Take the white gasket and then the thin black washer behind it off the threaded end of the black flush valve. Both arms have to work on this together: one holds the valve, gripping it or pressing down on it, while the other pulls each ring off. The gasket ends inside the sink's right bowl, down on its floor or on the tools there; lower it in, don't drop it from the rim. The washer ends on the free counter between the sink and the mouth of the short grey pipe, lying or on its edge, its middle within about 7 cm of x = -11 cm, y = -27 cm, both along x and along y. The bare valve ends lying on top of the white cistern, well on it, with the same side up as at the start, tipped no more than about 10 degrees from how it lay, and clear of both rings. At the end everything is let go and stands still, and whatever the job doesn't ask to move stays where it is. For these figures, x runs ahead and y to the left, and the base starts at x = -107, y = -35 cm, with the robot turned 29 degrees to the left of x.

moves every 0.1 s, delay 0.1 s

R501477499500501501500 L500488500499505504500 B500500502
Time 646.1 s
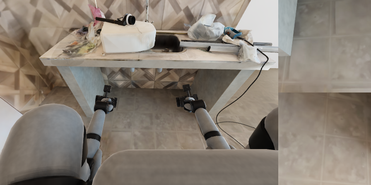C546 R582656386511565575598480503089e575603268 L444656383486565575598521500089e455604265

R502450500501503503500 L500475499497510508500
R503437501502504504500 L499467499497513510500
R507437501501505502500 L496465500497513510500
R505441498500504502500 L496467500496512510500
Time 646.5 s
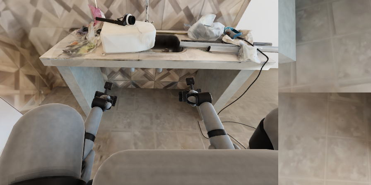C546 R582640385511566574599484500089e576603267 L445647383491566575595529486089e448601264

R504438500501504503500 L497468500497512510500
R505436501502504503500e492495517 L498466500497513510500
R503437501502504503500e491493521 L497467499497513511500
R501437500502504504500 L496466500497512511500
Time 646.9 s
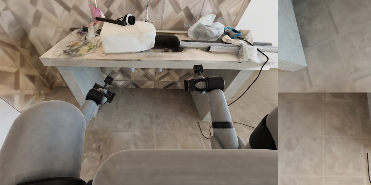C546 R585617383512568572599487495089e576601272 L446634382496568573586539468089e437594265

R502437500502504504500 L497467500497512510500
R503435501502504503500 L497466500497512510500
R502435500502504503500 L496466500497512511500
R503436501505502503500 L496466500497512511500
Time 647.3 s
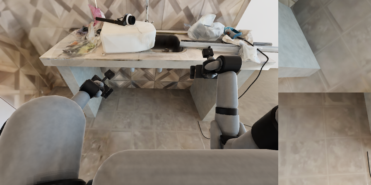C546 R585594382512568572599493490089e575595281 L446622382500571570574547452089e427583267

R504459500500502502500 L496476500498507507500
R506459499503502501500 L496470501499507507500
R501470498500502501500 L498479500499505505500
R500481497496503501500 L498486501
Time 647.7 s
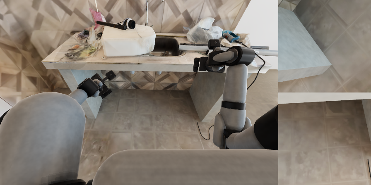C546 R585587382512565575599496488089e575594283 L444624380501574568563552442089e421579266

R502470498500502501500 L497479501499504505500
R500472497497502502500 L501481500499505504500
R502460499502501502500 L500472501499508505500
R502468498501502502500 L496478501499505505500
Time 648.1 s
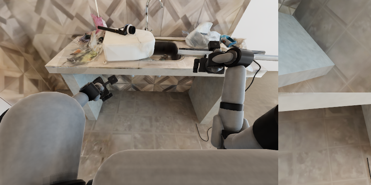C545 R586587386513566574599497485089e574594287 L446628385503575566556554437089e421576272

R501479497496503501500 L497484502500502503500
R495475497499500502500 L498480500499505504500
R494477496498500502500 L502483499498505503500
R492468495499499503500 L499473501498507506500
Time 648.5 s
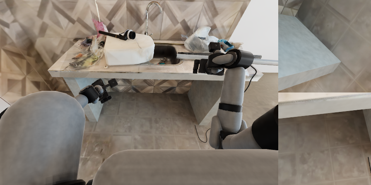C546 R587589383512566574599499485089e574595284 L446633382503576565549555433089e422575269

R480473494503494503500 L496466501498509508500
R467480494506488503500 L501461501498512508500
R473494494504490502500 L497470503500508507500
R475499494505490502500 L497475501499508507500
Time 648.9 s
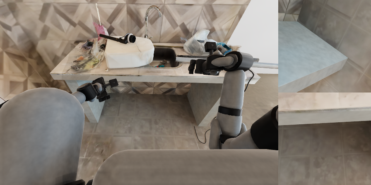C545 R574588381501563577600504495089e571597281 L443628382504578562536557426089e416569270

R468494495508488503500 L500477498497510508500
R473493496506489503500e500505488 L498477500498508507500
R475495495506490502500e500504489 L497471503500507507500
R470493494507489502500 L499472500498510507500
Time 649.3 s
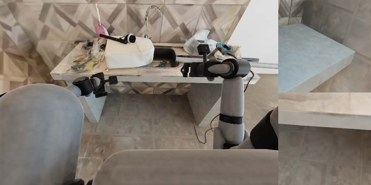C545 R564587379487557581599507511089e573599276 L443621381504580559522557421089e413562271

R471495495506489503500 L500478500498508506500
R476495496506490502500 L496474502499507507500
R468492495508488503500 L499474499498510508500
R472494494506489503500 L499477500499508507500
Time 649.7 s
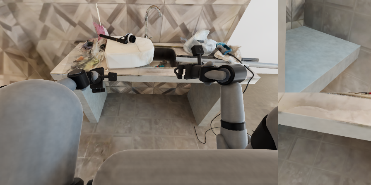C545 R552586377472549582596509527089e576601271 L443612381505583556507555417089e411554271

R475495495506490502500 L497474502499507507500
R468492495508488502500 L500474499498510507500
R472493494506489502500e516493493 L499477500499508506500
R476494495506490502500e518491494 L497474501499507507500
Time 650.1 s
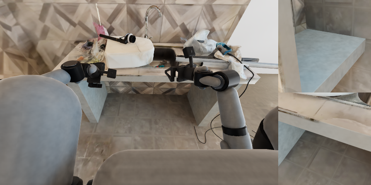C545 R539585374455541580589510544089e580601267 L443604380505585553492553416089e410548271

R471493495508488502500 L498472500498509508500
R474494496506490502500 L497474501499508507500
R477496497506491502500 L497474501499508507500
R470494496507488502500 L498473500498509508500
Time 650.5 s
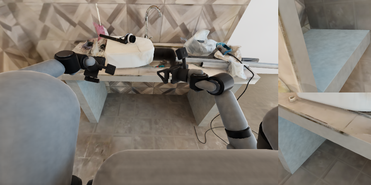C545 R528583372442532575581508558089e586598265 L444596380505587549477549416089e410542271

R475496495505490502500e512489502 L497474502500507507500
R479494498506492502500e512488503 L494472503501506506500
R476491498507490502500 L495475500499507507500
R475492497507490501500 L495476501499506507500
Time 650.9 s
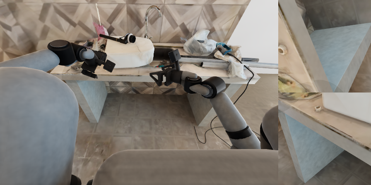C545 R516583369430524567570507571089e589596265 L445588379503588547463544418089e409538271

R488494501505495500500 L496481503500503504500
R490494500504496501500 L496485502500503503500
R488493500504495501500 L497487501499504503500
R487493499504495501500e506490507 L498485501500503503500
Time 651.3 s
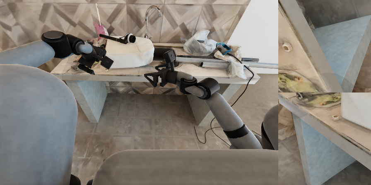C545 R510582368424519561563504577089e590594267 L444583379502589545455541420089e410535271

R490492501504497501500e507489507 L498485502501502503500
R493493501503497500500 L499488501500502503500
R494494501503498501500 L498489501500502502500
R493494500503497501500 L498488502500502502500
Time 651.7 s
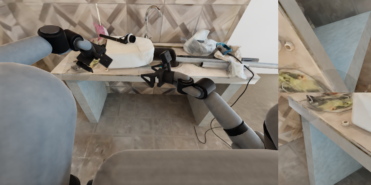C545 R506581367420517558559502581089e591592269 L444580379500590544451538422089e410534272

R492495500503497501500 L499489502500502502500
R493494501503498500500 L500489502
R496493501e504492505 L499492502
R498492502e504492504 L498494502
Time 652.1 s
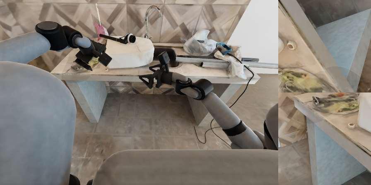C545 R503582366418515555556501583089e592592269 L443578379500590543448537423089e410533272

R501493503 L499495501
R501495502 L499495501
R501495502 L499495501
R501495502 L499495501
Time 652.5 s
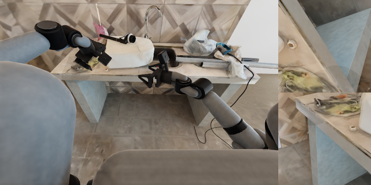C545 R503581366418515555555501583089e592590270 L443577379500590544448537423089e410533272

R500495502 L500497500
R500497501
R500498501
hold
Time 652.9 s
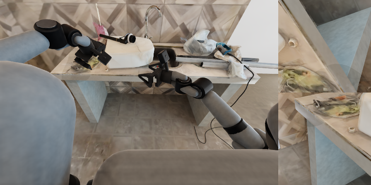C545 R503580367418515555556500583089e592590271 L443577379500590544448537423089e410533272

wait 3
B505500500
B510500500
B515500500
B518500500
B519500500
B519501500
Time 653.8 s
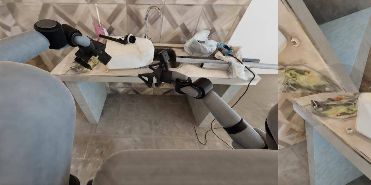C546 R506581367418515555556500583089e595591270 L446578379500590544448537423089e413534272

B519501500
B519501500
B519501500
B519501500
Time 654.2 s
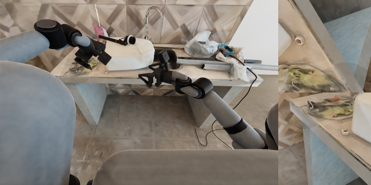C546 R500581369418515556556500583089e589591272 L440578382500590544448537423089e407534275

B518501500
B518501500
B518501500
B519501500
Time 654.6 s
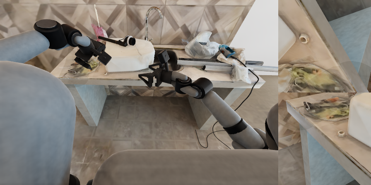C545 R507580368418515556556500583089e596590271 L447576381500590544448537423089e413532274

B519501500
B519501500
B519502500
B519502500
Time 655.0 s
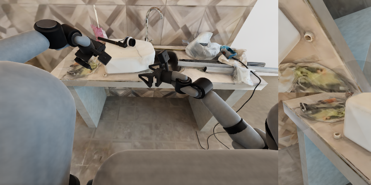C545 R504579366418515555556500583089e593589270 L444576378499590544448537423089e411532271

B519502500
B519501500
B519501500
B519501500
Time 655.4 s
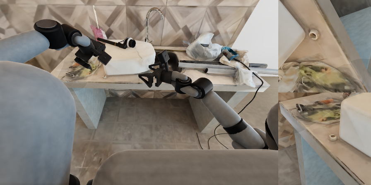C546 R504586370418515556557500582089e593596272 L445582383500590544448537423089e411538276

B519501500
B519501500
B519501500
B519501500
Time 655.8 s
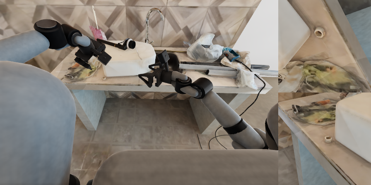C546 R505583366419515556557500582089e593593269 L445579379500590544447537424089e411535273

B519502500
B519502500
B519502500
B519501500
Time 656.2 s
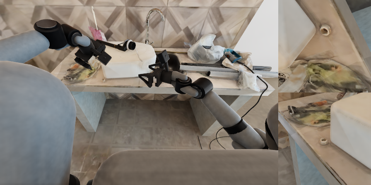C546 R505580367418515555556500583089e594590271 L445577379499590544449537423089e412533272

B519501500
B519501500
B519501500
B519501500
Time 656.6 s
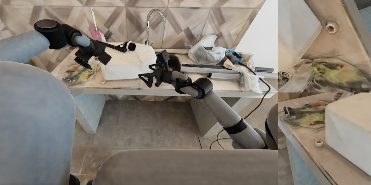C546 R507581365419515556557500582089e595590267 L448577378500590544447537424089e413533271

B519501500
B519501500
B518501500
B518502500
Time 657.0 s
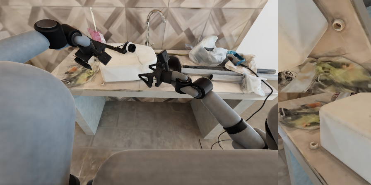C546 R503580366418515555556500583089e592590270 L443577379500590544448537423089e410533271

B518502500
B519502500
B519501500
B519501500
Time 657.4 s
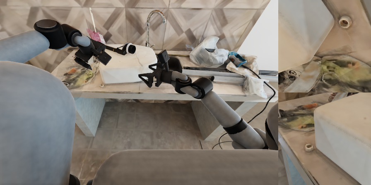C545 R509577370419515557557500582089e597587272 L450574383500590544447537424089e415530276

B519501500
B519501500
B519501500
B519501500
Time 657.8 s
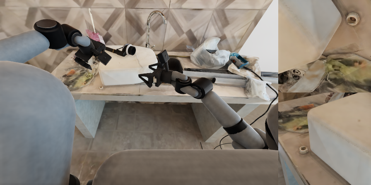C546 R507581365418515556556500583089e596591268 L447577377500590544448537423089e413533270

B519501500
B519501500
B519502500
B519502500
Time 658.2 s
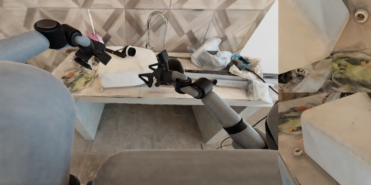C546 R504582368418515555556500583089e594592271 L444578380500590544448537423089e411534273

B519502500
B519501500
B519501500
B519501500
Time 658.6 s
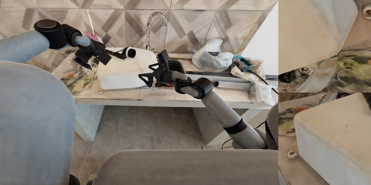C546 R506579364418515556556500583089e595589267 L446576377500590544448537423089e413532270

B519501500
B519501500
B519501500
B519501500
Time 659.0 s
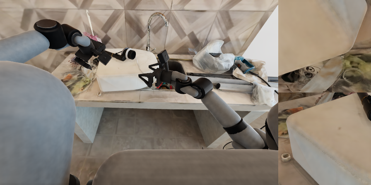C546 R506581367418515555556500583089e596591271 L446578380500590544448537423089e413534272

B519502500
B519502500
B518502500
B518501500
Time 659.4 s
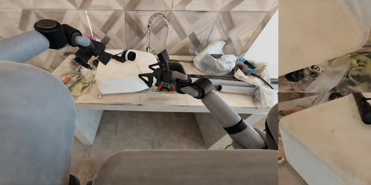C545 R507580365418515556557500582089e595590268 L447576378500590544448537424089e413532272

B518501500
B519501500
B519501500
B519501500
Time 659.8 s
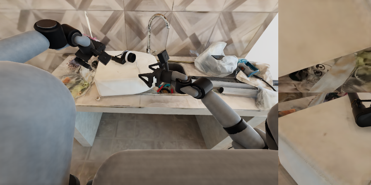C546 R506579367419515556557500582089e594589270 L447575381500590544447537424089e412532274

B519501500
B519501500
B519501500
B519502500
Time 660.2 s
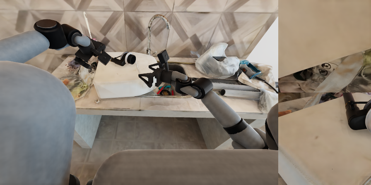C545 R506579366418515556556500583089e594589269 L446575379500590544448537423089e412531272

B519502500
B519502500
B519501500
B519501500
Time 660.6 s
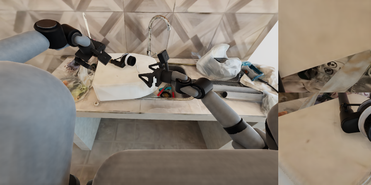C546 R507582367418515555556500583089e596592271 L447578380500590544448537423089e413535273

B519501500
B519501500
B519501500
B519501500
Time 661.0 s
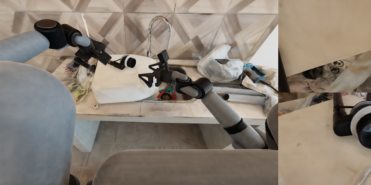C545 R505579366418515556556500583089e593589270 L445576379500590544448537423089e411532272

B519501500
B519501500
B519502500
B519502500
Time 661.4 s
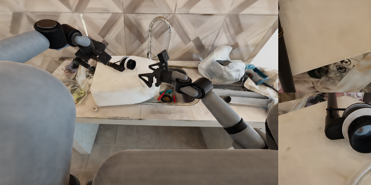C546 R507581365418515556557500582089e595591268 L447577378500590544448537424089e413533271

B519502500
B519501500
B519501500
B519501500
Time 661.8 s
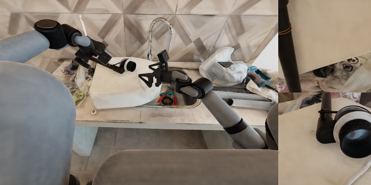C545 R506581366418515555556500583089e595591270 L446577379500590544448537423089e413533271

B518501500
B518501500
B518501500
B519501500
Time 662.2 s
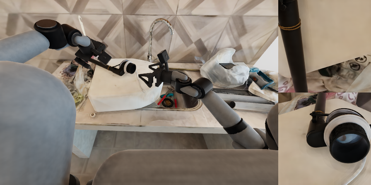C545 R509585369418515555556500583089e598595273 L449581381499590544449537423089e416537274

B519502500
B519502500
B519502500
B519501500
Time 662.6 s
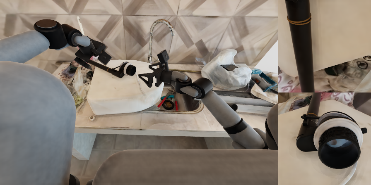C546 R506582366418515555556500583089e595592270 L446579379500590544448537423089e412535272

B519501500
B519501500
B519501500
B519501500
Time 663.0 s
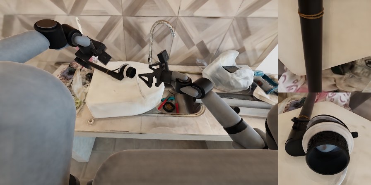C546 R507582365418515555555500583089e597592269 L447578378499590544449537423089e414534270

B519501500
B514501500
B509501500
hold
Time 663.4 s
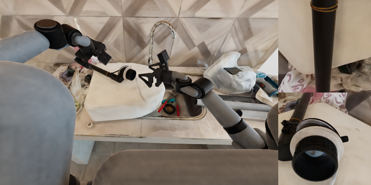C546 R504581364418515556556500583089e593591267 L445577377500590544448537423089e411533269

hold
hold
hold
R495504501501500502500 L503513506494501503470
R490510502502500503500 L505526511489502505470
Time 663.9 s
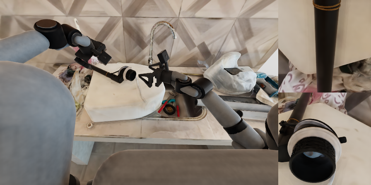C546 R504581364418514556556500583089e593591267 L444578377499590543448536423082e412534270

R492509501 L508519510493503503484
R493509501500501502500 L511520508492504503500
R491508502501501503500 L505520510491503505500
R490509501501500503500e495502500 L506519510492502504500
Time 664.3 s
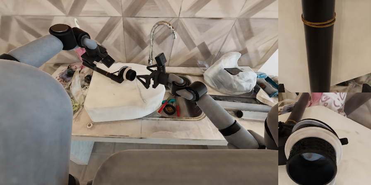C546 R503583368418510557557499582089e591592269 L447585383495595530444523420058e417540282

R492511501501500502500e496501500 L508517506496502502500
R493509502502501502500 L503512506e506497506
R493508502 L500511505e503494503
R494504500 L499505504
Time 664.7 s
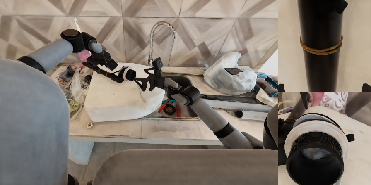C546 R499587369418507558558500582089e589593269 L448593385493597524442516420058e422542287

R496505500500500502500 L500502505
R496504501 L501502505
R494507500500500501500 L500505504
R494506499501500501500 L500506504
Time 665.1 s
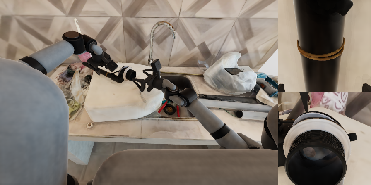C546 R498589369419505558558500581089e587594269 L448595386492597525443516420058e422542288

R494505500 L500508504
R495505500500500502500 L501508503e502497502
R497502499 L501504502e501496501
R498501498
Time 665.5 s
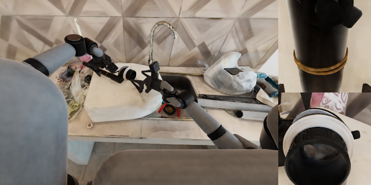C546 R496590370419503559559500581089e585595269 L448598387492597524442515420058e423543288

R498501498 L501496503501501500460
R498501498 L501497502501501500460
R498501498 L501497502501500500460
L501497502501500499473
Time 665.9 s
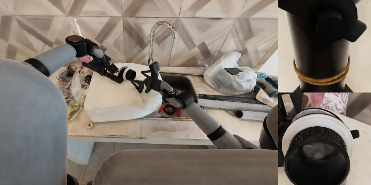C546 R496591370419503559559501581089e585596269 L448599387492597524442515420027e423542288

L500498501501500500474
L500498502501500500474
hold
hold
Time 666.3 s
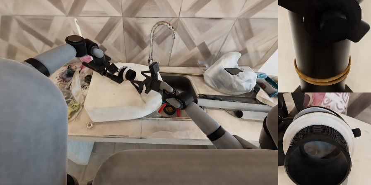C546 R496591369419503558558501581089e584596269 L448599387492597524442516420027e423542288

L500498501
hold
R493499504
R486500508500500499500
R483499510500500498500
R487494511
R491495509
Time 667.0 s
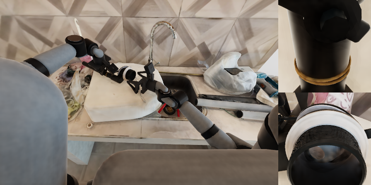C546 R491592371418503558558501582089e581596271 L448599387492597525442516420027e423542288

R493499507
R494500507
R495499507
R497498505
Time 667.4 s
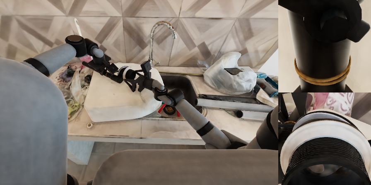C546 R487592374418503558558500582089e578596274 L448599387492597525442516420027e423542288

R497498504
R496499505
R495499506
R497498505
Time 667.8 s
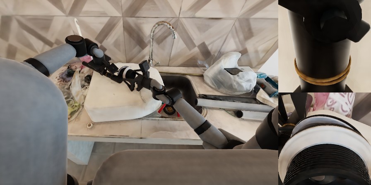C546 R485592375418504558558500582089e576596275 L448599387492597525442516420027e423542288

R499497504500501499495
R501498503500501499495
R501499502499501499491
R501500502499501499491
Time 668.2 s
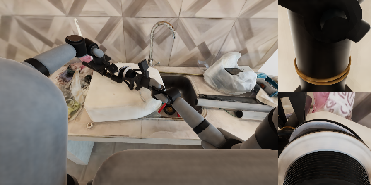C546 R485592376419503558558500581083e575596276 L448599387492597525442516420027e423542288

R501499502500501499491
R500498500500500499491
R500498500500500500491
R500499500500500500491
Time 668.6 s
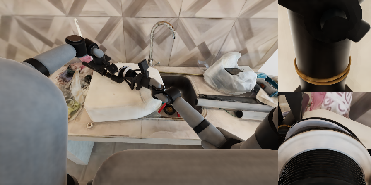C546 R485592376419504559559500581074e575596276 L448599387492597525442516420027e423542288

R500499500500500500491
R500499500500500500495
R500499500500500500495
R500499500500500500495
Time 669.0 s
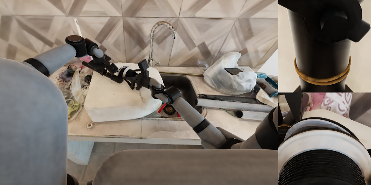C546 R485592376419505559559500581072e576596276 L448599387492597525442516420027e423542288

R500499500500500500505
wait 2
R506499496
R511499492
R514497489
R515499489
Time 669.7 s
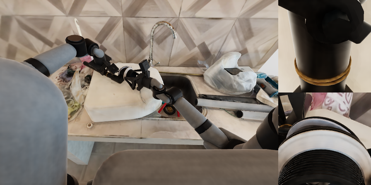C546 R487591374419505559559499581072e578596275 L449599387493597525441516421027e423542288

R514500490
R512500492
R510500493
R506500496
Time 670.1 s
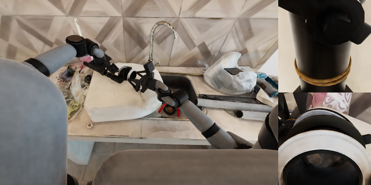C546 R491591371419505559559499581072e582596272 L449599387493597525441516421027e423543288

R506500497
R506499496
R508499495
R508499495
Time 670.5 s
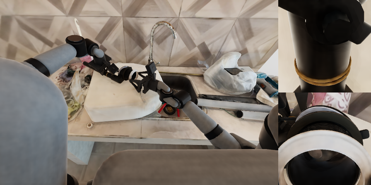C546 R493591369419505559559499581072e584596270 L449599387493597525441516421027e423543288

R507500496
R504500498
R502499499
R501498500
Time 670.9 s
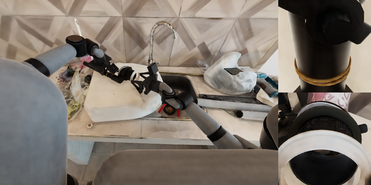C546 R495591368419505559559500581072e585596269 L449599387493597525441516421027e423543288

R501498500
R501498500
R502498500
R501498500
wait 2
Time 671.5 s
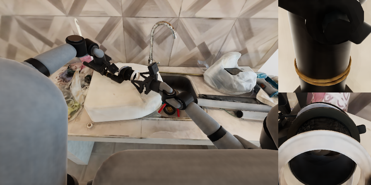C546 R495591368419505559559500581072e587595268 L449599387493597525441516421027e423543288

hold
R518488491497504497500
R536477483495508494500
R542483490493509492500
R538499498490509491500
R525507500492506493500
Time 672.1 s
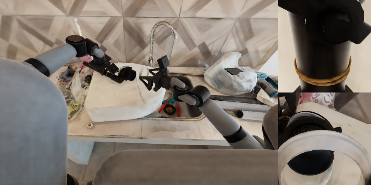C546 R508583364426515565566502575072e595591265 L449599387493597525441516421027e423543288

R524504501494505495500e519482501
R532503504492507494500e521479502
R534501506493507492500
R531498505494506493500
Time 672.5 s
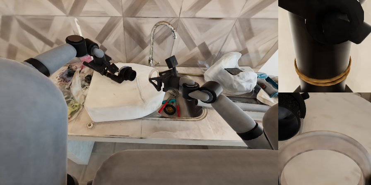C546 R521587365434529569573505568072e601586264 L449599387493597525441516421027e423543288

R532502503492507493500
R533501505494507493500
R530500504494506493500
R534501504492507492500
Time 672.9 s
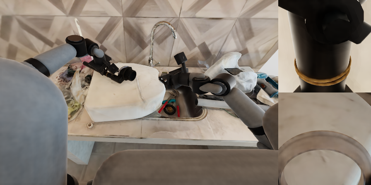C546 R533587366443541571579506561072e605582264 L449599387493597525441516421027e423543288

R532499505493507493500
R532501506493507493500
R536507506491508492500
R530504505493507494500
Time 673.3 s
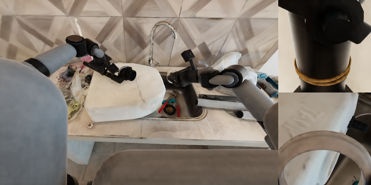C546 R545588367453554570584504553072e608578266 L449599387493597525441516421027e423543288

R526507504493507493500
R528515503490509491500
R528523503488509492500e486511511
R519527501487508495500e482516511
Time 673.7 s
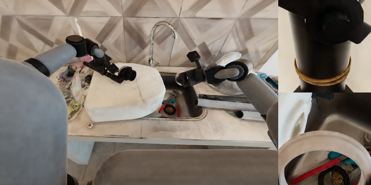C546 R557594368468568566590500543072e608577268 L449599387493597525441516421027e423543288

R511518502492505498500
R505521500493504498500
R503528499491505496500e474522508
R503532499490506496500
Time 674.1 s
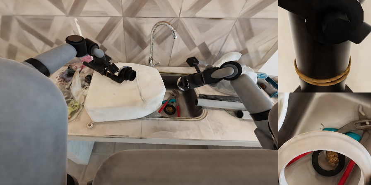C546 R562603368476577559593501536072e602582271 L449599387493597525441516421027e423543288

R498532498491505498500
R498535497491505497500
R499538496490506496500
R497538496489505497500
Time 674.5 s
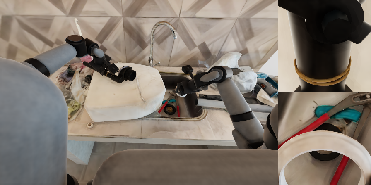C546 R562616367484585550596501529072e591590274 L449599387493597525441516421027e423543288

R497537496489505497500
R499536496490505496500
R497535497492504497500
R497537495492503497500
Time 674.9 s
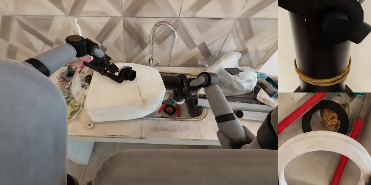C546 R561632365490592538597501522072e582595276 L449599387493597525441516421027e423543288

R498534497494503498500
R497533498495502498500
R498534498495502498500e486504502
R498531498495502498500e483505502
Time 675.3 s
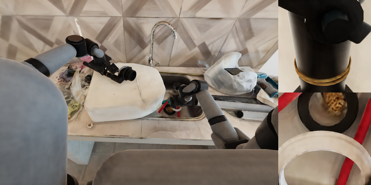C546 R560647363494595529598500519072e579596276 L449599387493597525441516421027e423543288

R494530498495502500500
R495533496495502499500
R497530497495501498500
R496516501
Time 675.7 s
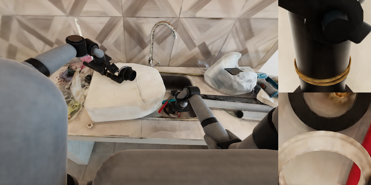C546 R559661361496598521599501516072e574597278 L449599387493597525441516421027e423543288

R498510504499501499500e489500505
R499511505e488500505
R496513501498501500500
R499512500
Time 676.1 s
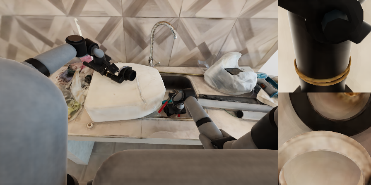C546 R557667361496598518599501515072e571597279 L449599387493597525441516421027e423543288

R501508502
R501504504500500499500
R499504503
R498505503499500499500
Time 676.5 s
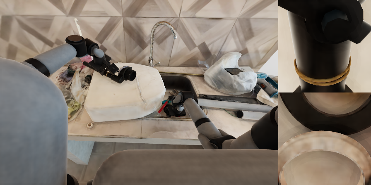C546 R558671360497599516599501514072e570597280 L449599387493597525441516421027e423543288

R498505503e491499504
R499503503e492500503
R498501502
hold
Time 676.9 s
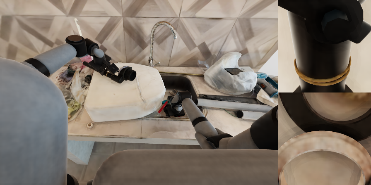C546 R557673361497599515599500515072e568596282 L449599387493597525441516421027e423543288

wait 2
R501502501
R501503501
R500504501
R500504502
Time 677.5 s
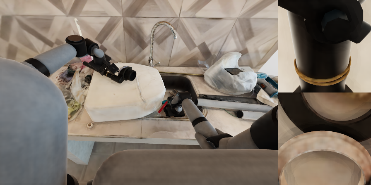C546 R557674360497599515599501514073e567596282 L449599387493597525441516421027e423543288

R500504501
R500502503500500498500
R500501504
R500500500
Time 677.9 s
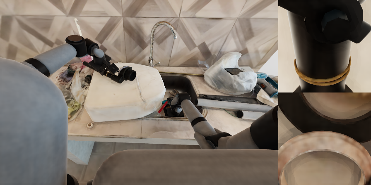C546 R557676360498599515599500514073e567596283 L449599387493597525441516421027e423543288

R500500500
hold
hold
R501499501500500500518
R501499500500500500519
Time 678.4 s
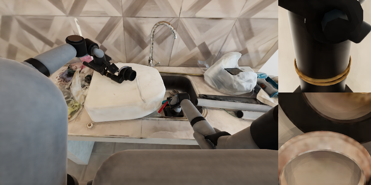C546 R557677361498599515599500514075e566596283 L449599387493597525441516421027e423543288

R501500500500500500512
hold
hold
hold
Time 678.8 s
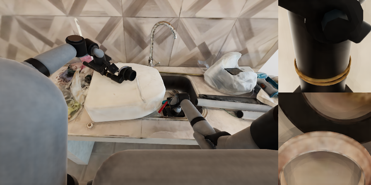C546 R557677361498599515599500514089e567596283 L449599387493597525441516421027e423543288

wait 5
R502475502504499500500
R504452505507498501500
R506441505508497501500
R508444503508497501500
R508446500507498501500
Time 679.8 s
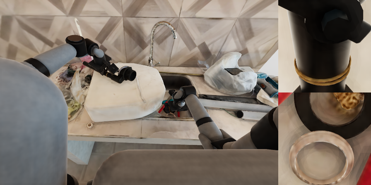C546 R557658364495597526598501518089e571598278 L449599387493597525441516421027e423543288

R507447499506498501500
R505445502508496501500
R506445503509495501500
R507444505513494502500
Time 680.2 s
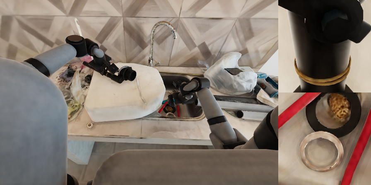C546 R558637365490593536598502522089e579596275 L449599387493597525441516421027e423543288

R503447504514492503500
R500450503515492505500
R499451502515492505500e521492489
R497453501515491505500
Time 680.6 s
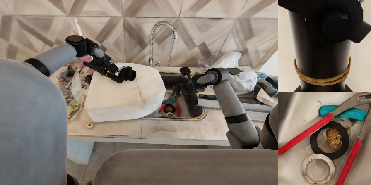C546 R560614367480583553595502532089e590592272 L449599387493597525441516421027e423543288

R495456501514491505500
R490461499514491505500
R484465498515491505500
R476475496512490507500
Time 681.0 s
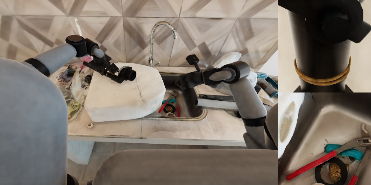C546 R557596369467567567590501543089e597589268 L449599387493597525441516421027e423543288

R474480496511490508500
R468485495511489509500e510495488
R465489494510489509500e509495489
R477497493504493505500
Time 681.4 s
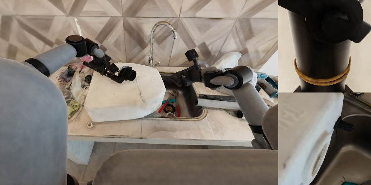C546 R546587369451549572583502555089e600588263 L449599387493597525441516421027e423543288

R476498494505494504500
R467497495508492506500
R468499493506492506500
R472499495506493506500e502498498
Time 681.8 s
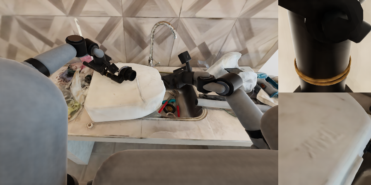C546 R535587367440539570577504564089e601588261 L449599387493597525441516421027e423543288

R467496496508492507500e501497500
R472501495505493505500
R474498498506493505500
R467495497509492507500
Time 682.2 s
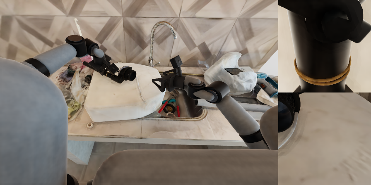C546 R523587365430527566569504572089e600589261 L449599387493597525441516421027e423543288

R470497496507493507500
R472498498507493507500e493501506
R468498500509491508500e490502509
R474499498506493505500
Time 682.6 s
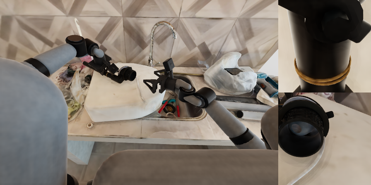C546 R510587364421512560561502579089e596591262 L449599387493597525441516421027e423543288

R477499506504497503500
R471503511503498502500
R474503508
R480500509
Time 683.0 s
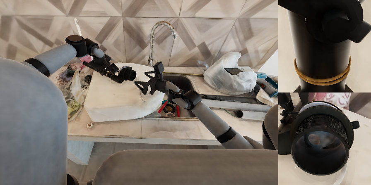C546 R499590366418506556557501582089e590594267 L449599387493597525441516421027e423543288

R483500513
R484501513
R486499507
R489496506
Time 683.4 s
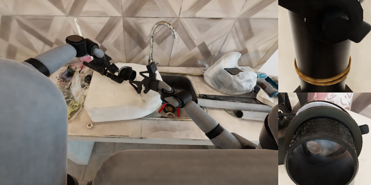C546 R493592370418506557557501582089e584595271 L449599387493597525441516421027e423543288

R490497506
R491496505
R492496504
R492497504
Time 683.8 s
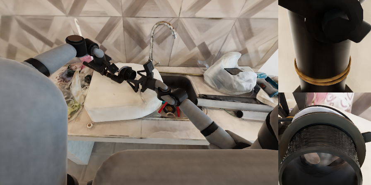C546 R490592373418505557557501582089e581596273 L449599387493597525441516421027e423543288

R492497504
R492497504
R494496502
R496496500
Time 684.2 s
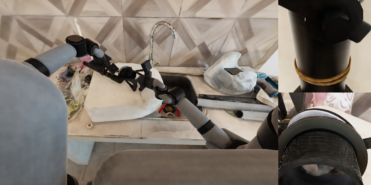C546 R488592374418505557557501582089e579595275 L449599387493597525441516421027e423543288

R498497499
R499497499
R499497499
R499498499
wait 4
R498497501
R496495503
R496495503500499501500
R497498503
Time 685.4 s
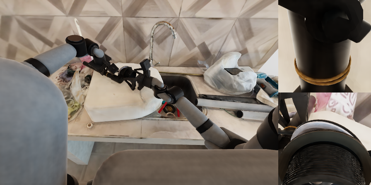C546 R486590375417504556556500583089e578595276 L449599387493597525441516421027e423543288

R498502503
R497499504
R496499504
R496500503
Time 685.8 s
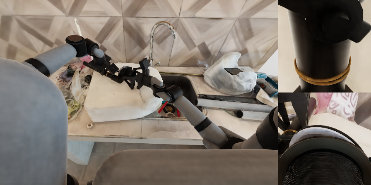C546 R485590376417504556556501583089e576595277 L449599387493597525441516421027e423543288

R497501503
R497501503
R497501503
R496500503
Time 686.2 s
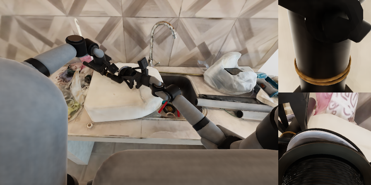C546 R484590377417504556556501583089e575595278 L449599387493597525441516421027e423542288

R496500503
R500500500
R500500500
hold
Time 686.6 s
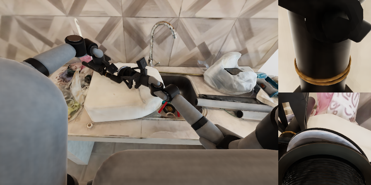C546 R483590377417504555555501583089e574595279 L448599387492597525442516420027e423542288

hold
R500500500500500500495
R500500500500500500495
R501500500500500500492
R502500501500500500492
R501500501500500500492
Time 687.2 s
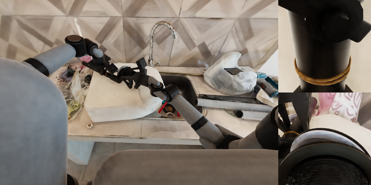C546 R482590377416504555555501584081e574595279 L447599387492597525442516420027e423542288

R500500500500500500492
R500500500500500500492
R499500500499500500492
R499500500499500500495
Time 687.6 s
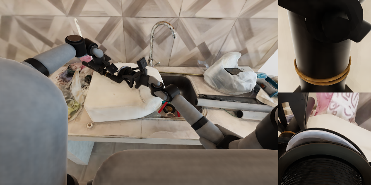C546 R483590377417504555555500583074e574595279 L448599387492597525442516420027e423542288

R500500499499500500495
R499500499500500500506
hold
hold
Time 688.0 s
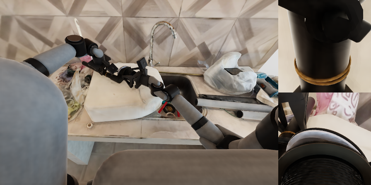C546 R483590377417504555555500583074e574595279 L448599387492597525442516420027e423542288

hold
R505499495
R511498492
R514498490
R515499489 L498499501
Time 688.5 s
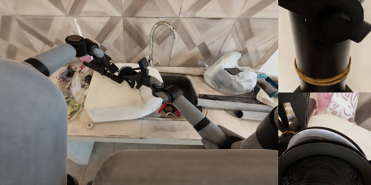C546 R485590375417504555555500583074e576595277 L449599387493597525441516421027e423542288

R514500491 L498499500
R513500492 L498499501
R511500494 L497499501
R507501497 L498499501
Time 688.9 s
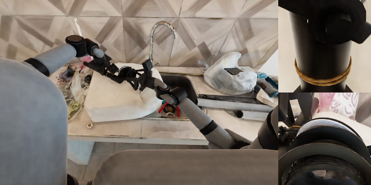C546 R489590372417503555555500583074e581595274 L449599387493597525441516421027e423542288

R506500498
R508499497
R509499496
R509500496
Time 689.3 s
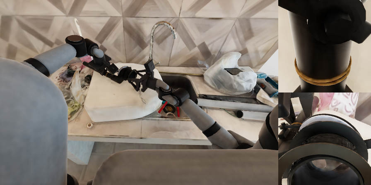C546 R491590370417503555555500583074e583595272 L448599387493597525441516421027e423542288

R508500497
R505500499
R503499500
R503498501
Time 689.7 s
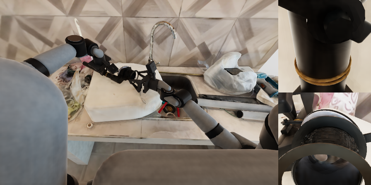C546 R492590369417504555555501583074e584595271 L448599387493597525441516421027e423542288

R503498501
R503498501
R503498501
hold
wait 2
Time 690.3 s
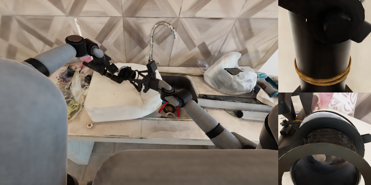C546 R493590369417504555555501583074e585595270 L448599387493597525441516421027e423542288

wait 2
R512492495498504498500
R524485490497507496500
R530480488498509496500
R519492492498506497500
R521501498496505496500
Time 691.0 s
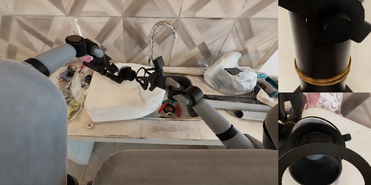C546 R502583365422508562562500578074e591593267 L448599387493597525441516421027e423542288

R532504503494508495500
R535498504496508495500e522483497
R531500503495507495500e523481498
R535503506495507494500
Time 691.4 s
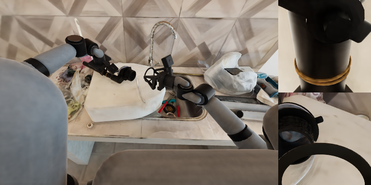C546 R513585366429518568569503572074e597590264 L448599387493597525441516421027e423542288

R538497508497507494500
R523500504497505497500
R523503502496505497500
R530505502495506496500e516483496
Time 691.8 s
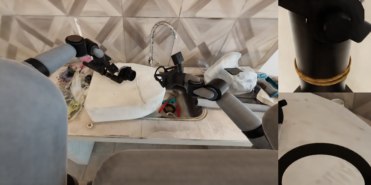C546 R526584368436526572575502566074e604584263 L448599387493597525441516421027e423542288

R539502505495508494500e519479496
R524501503497505496500
R523502501498505496500
R528506497495506496500
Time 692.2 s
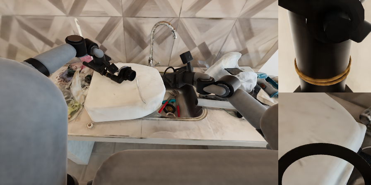C546 R538586369443534575580502560074e609579261 L448599387493597525441516421027e423542288

R538508498494508494500
R534510494493507495500
R532513490491505495500
R532514489491505496500
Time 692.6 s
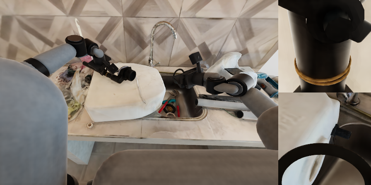C546 R551588367453544576585502552074e612576257 L448599387493597525441516421027e423542288

R531514487491505496500
R529517483490504496500
R529518482490504496500
R517512489494503497500e499504491
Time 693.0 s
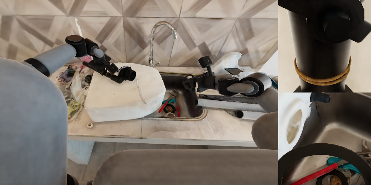C546 R565593362461556573589503546074e615574252 L448599387493597525441516421027e423542288

R516513488494503498500e498506491
R523513485493504497500
R529516482491505496500
R517513488494503498500
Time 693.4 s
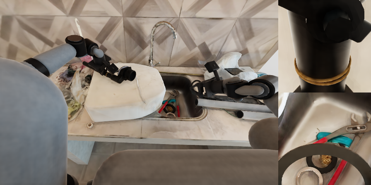C546 R573598356467565568591502541074e615575247 L448599387493597525441516421027e423542288

R518512488494503498500
R525513485492504497500
R531516482491505497500
R519513488494503499500
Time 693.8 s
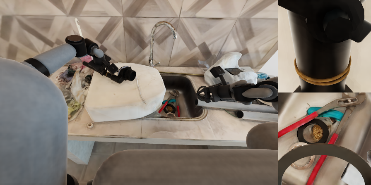C546 R582603350473573563593502537074e615575243 L448599387493597525441516421027e423542288

R519513488493503498500
R525515484492504497500
R532516482491506496500
R520513488494504497500
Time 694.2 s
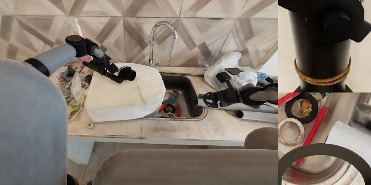C546 R590608344478580556594503533074e615574240 L448599387493597525441516421027e423542288

R521512489494503497500e505489495
R527514486492504496500e506487495
R530518484490505496500
R524524483489504497500
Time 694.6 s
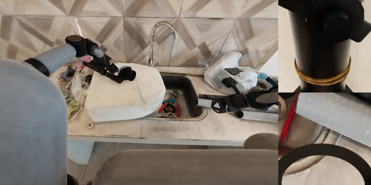C546 R600614338485586548596501528074e616571238 L448599387493597525441516421027e423542288

R524525486490503496500
R521522489492502496500
R513515492494501498500
R510513495495501499500e505488504
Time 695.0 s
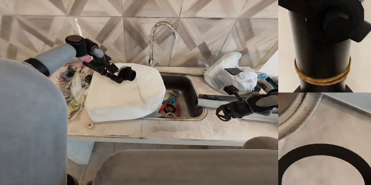C546 R607622333490592538597501525074e618569238 L448599387493597525441516421027e423542288

R510514497495500498500e506487506
R509514498496500498500
R507511499497501498500
R507506502
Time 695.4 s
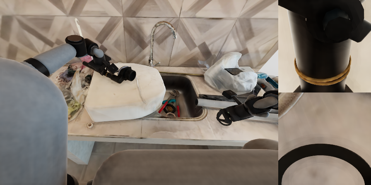C546 R610628330491595530597502525074e619565240 L448599387493597525441516421027e423542288

R507505503499501499500
R507503503
R506504503499500498500
R505505502
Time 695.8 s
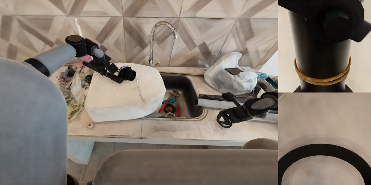C546 R611631329492596526597502524074e620564241 L448599387493597525441516421027e423542288

R506503502
R506499504
R505498504
R504499504
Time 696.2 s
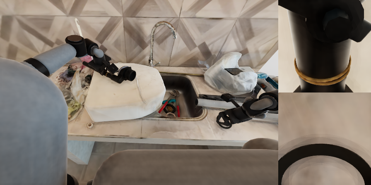C546 R611633329492596525597501525074e620563242 L448599387493597525441516421027e423542288

R504499504
R504499504
R503499502
R502499502
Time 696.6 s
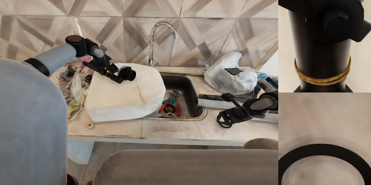C546 R612633330493596526597501524074e620563242 L448599387493597525441516421027e423542288

hold
hold
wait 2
R500501500
R500503500
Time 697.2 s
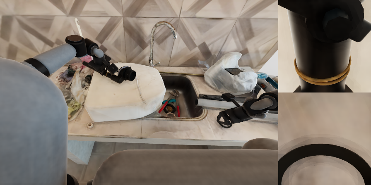C546 R612633330493596527597501524074e620563242 L448599387493597525441516421027e423542288

R500505500
R501505500
R501504501
R500500500
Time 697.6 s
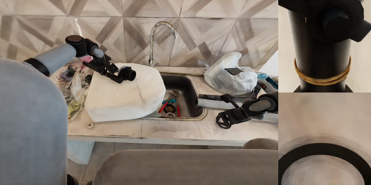C546 R612635330492596526597501524074e620563242 L448599387493597525441516421027e423542288

R500500500
hold
hold
R500500500500500500517
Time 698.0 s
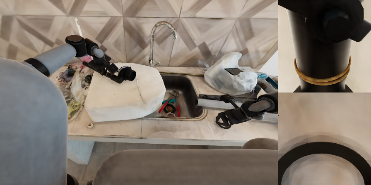C546 R612635330493596526597501524074e620563242 L448599387493597525441516421027e423542288

R500500500500500500517
R500499500500500500510
hold
hold
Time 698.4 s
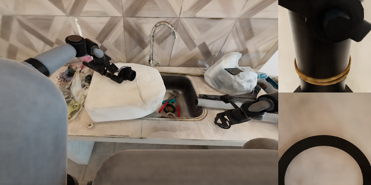C546 R612636330493596526597501524089e620563242 L448599387493597525441516421027e423542288

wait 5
R500489500503499501500 L500499500500500500540
R499479500507499502500 L500499499500500500540
R497477498507499503500 L500499499500500500537
R494485492505499504500 L500500499500500500516
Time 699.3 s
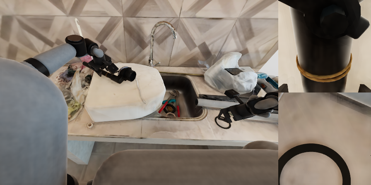C546 R614627333493593535597498525089e619565239 L448598387493597525441516421059e423542288

R497483493505499503500 L502488497503500498500
R498479495506498503500 L503476493506500497500
R497479495506498503500e490512483 L500469491507499496500
R497481495507499503500e489513484 L497468491507498496500
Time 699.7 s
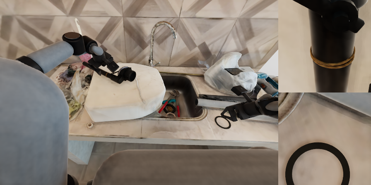C546 R613620332489590543596499527089e617568232 L450594386496595529441521422068e421540286

R497489497504500503500 L497475493505498498500
R499495499 L497484495503499499500
R497501498 L499491496
R497501499 L499493497501499499500
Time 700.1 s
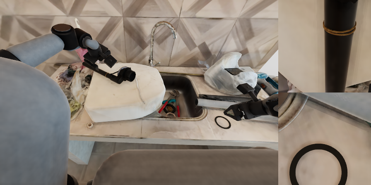C546 R613614331487586549596500527089e614571228 L450583384499593537443530423068e417535280

R497501499 L500493497502499499500
R497501499 L500491497
R498500499 L499492497501499499500
R498500499 L499493498
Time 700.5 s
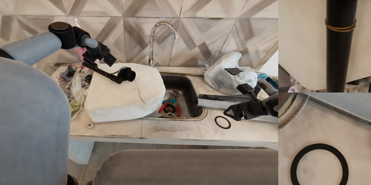C546 R613615331486586548596500527089e614571228 L450581383499592539444532424068e416533279

L499496498
L499498498
hold
hold
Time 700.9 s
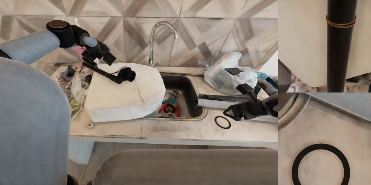C546 R613615331486586548596500527089e614571228 L450579383500592540444533424068e415532278

hold
hold
hold
hold
hold
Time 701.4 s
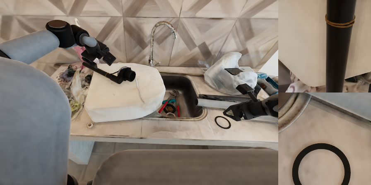C546 R613615331486587548596501527089e614571228 L450579382500592539444533424068e415532278

hold
hold
hold
hold
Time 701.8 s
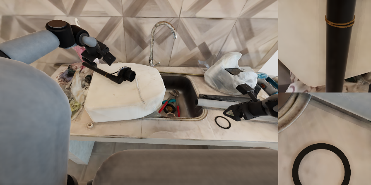C546 R613615331486587548596501527089e614571228 L450579382500592539444533424068e415532278

hold
hold
hold
hold
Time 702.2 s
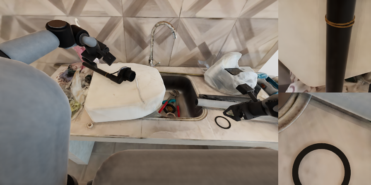C546 R613615331486587548596501527089e614571228 L450579382500592539444533424068e415532278

done
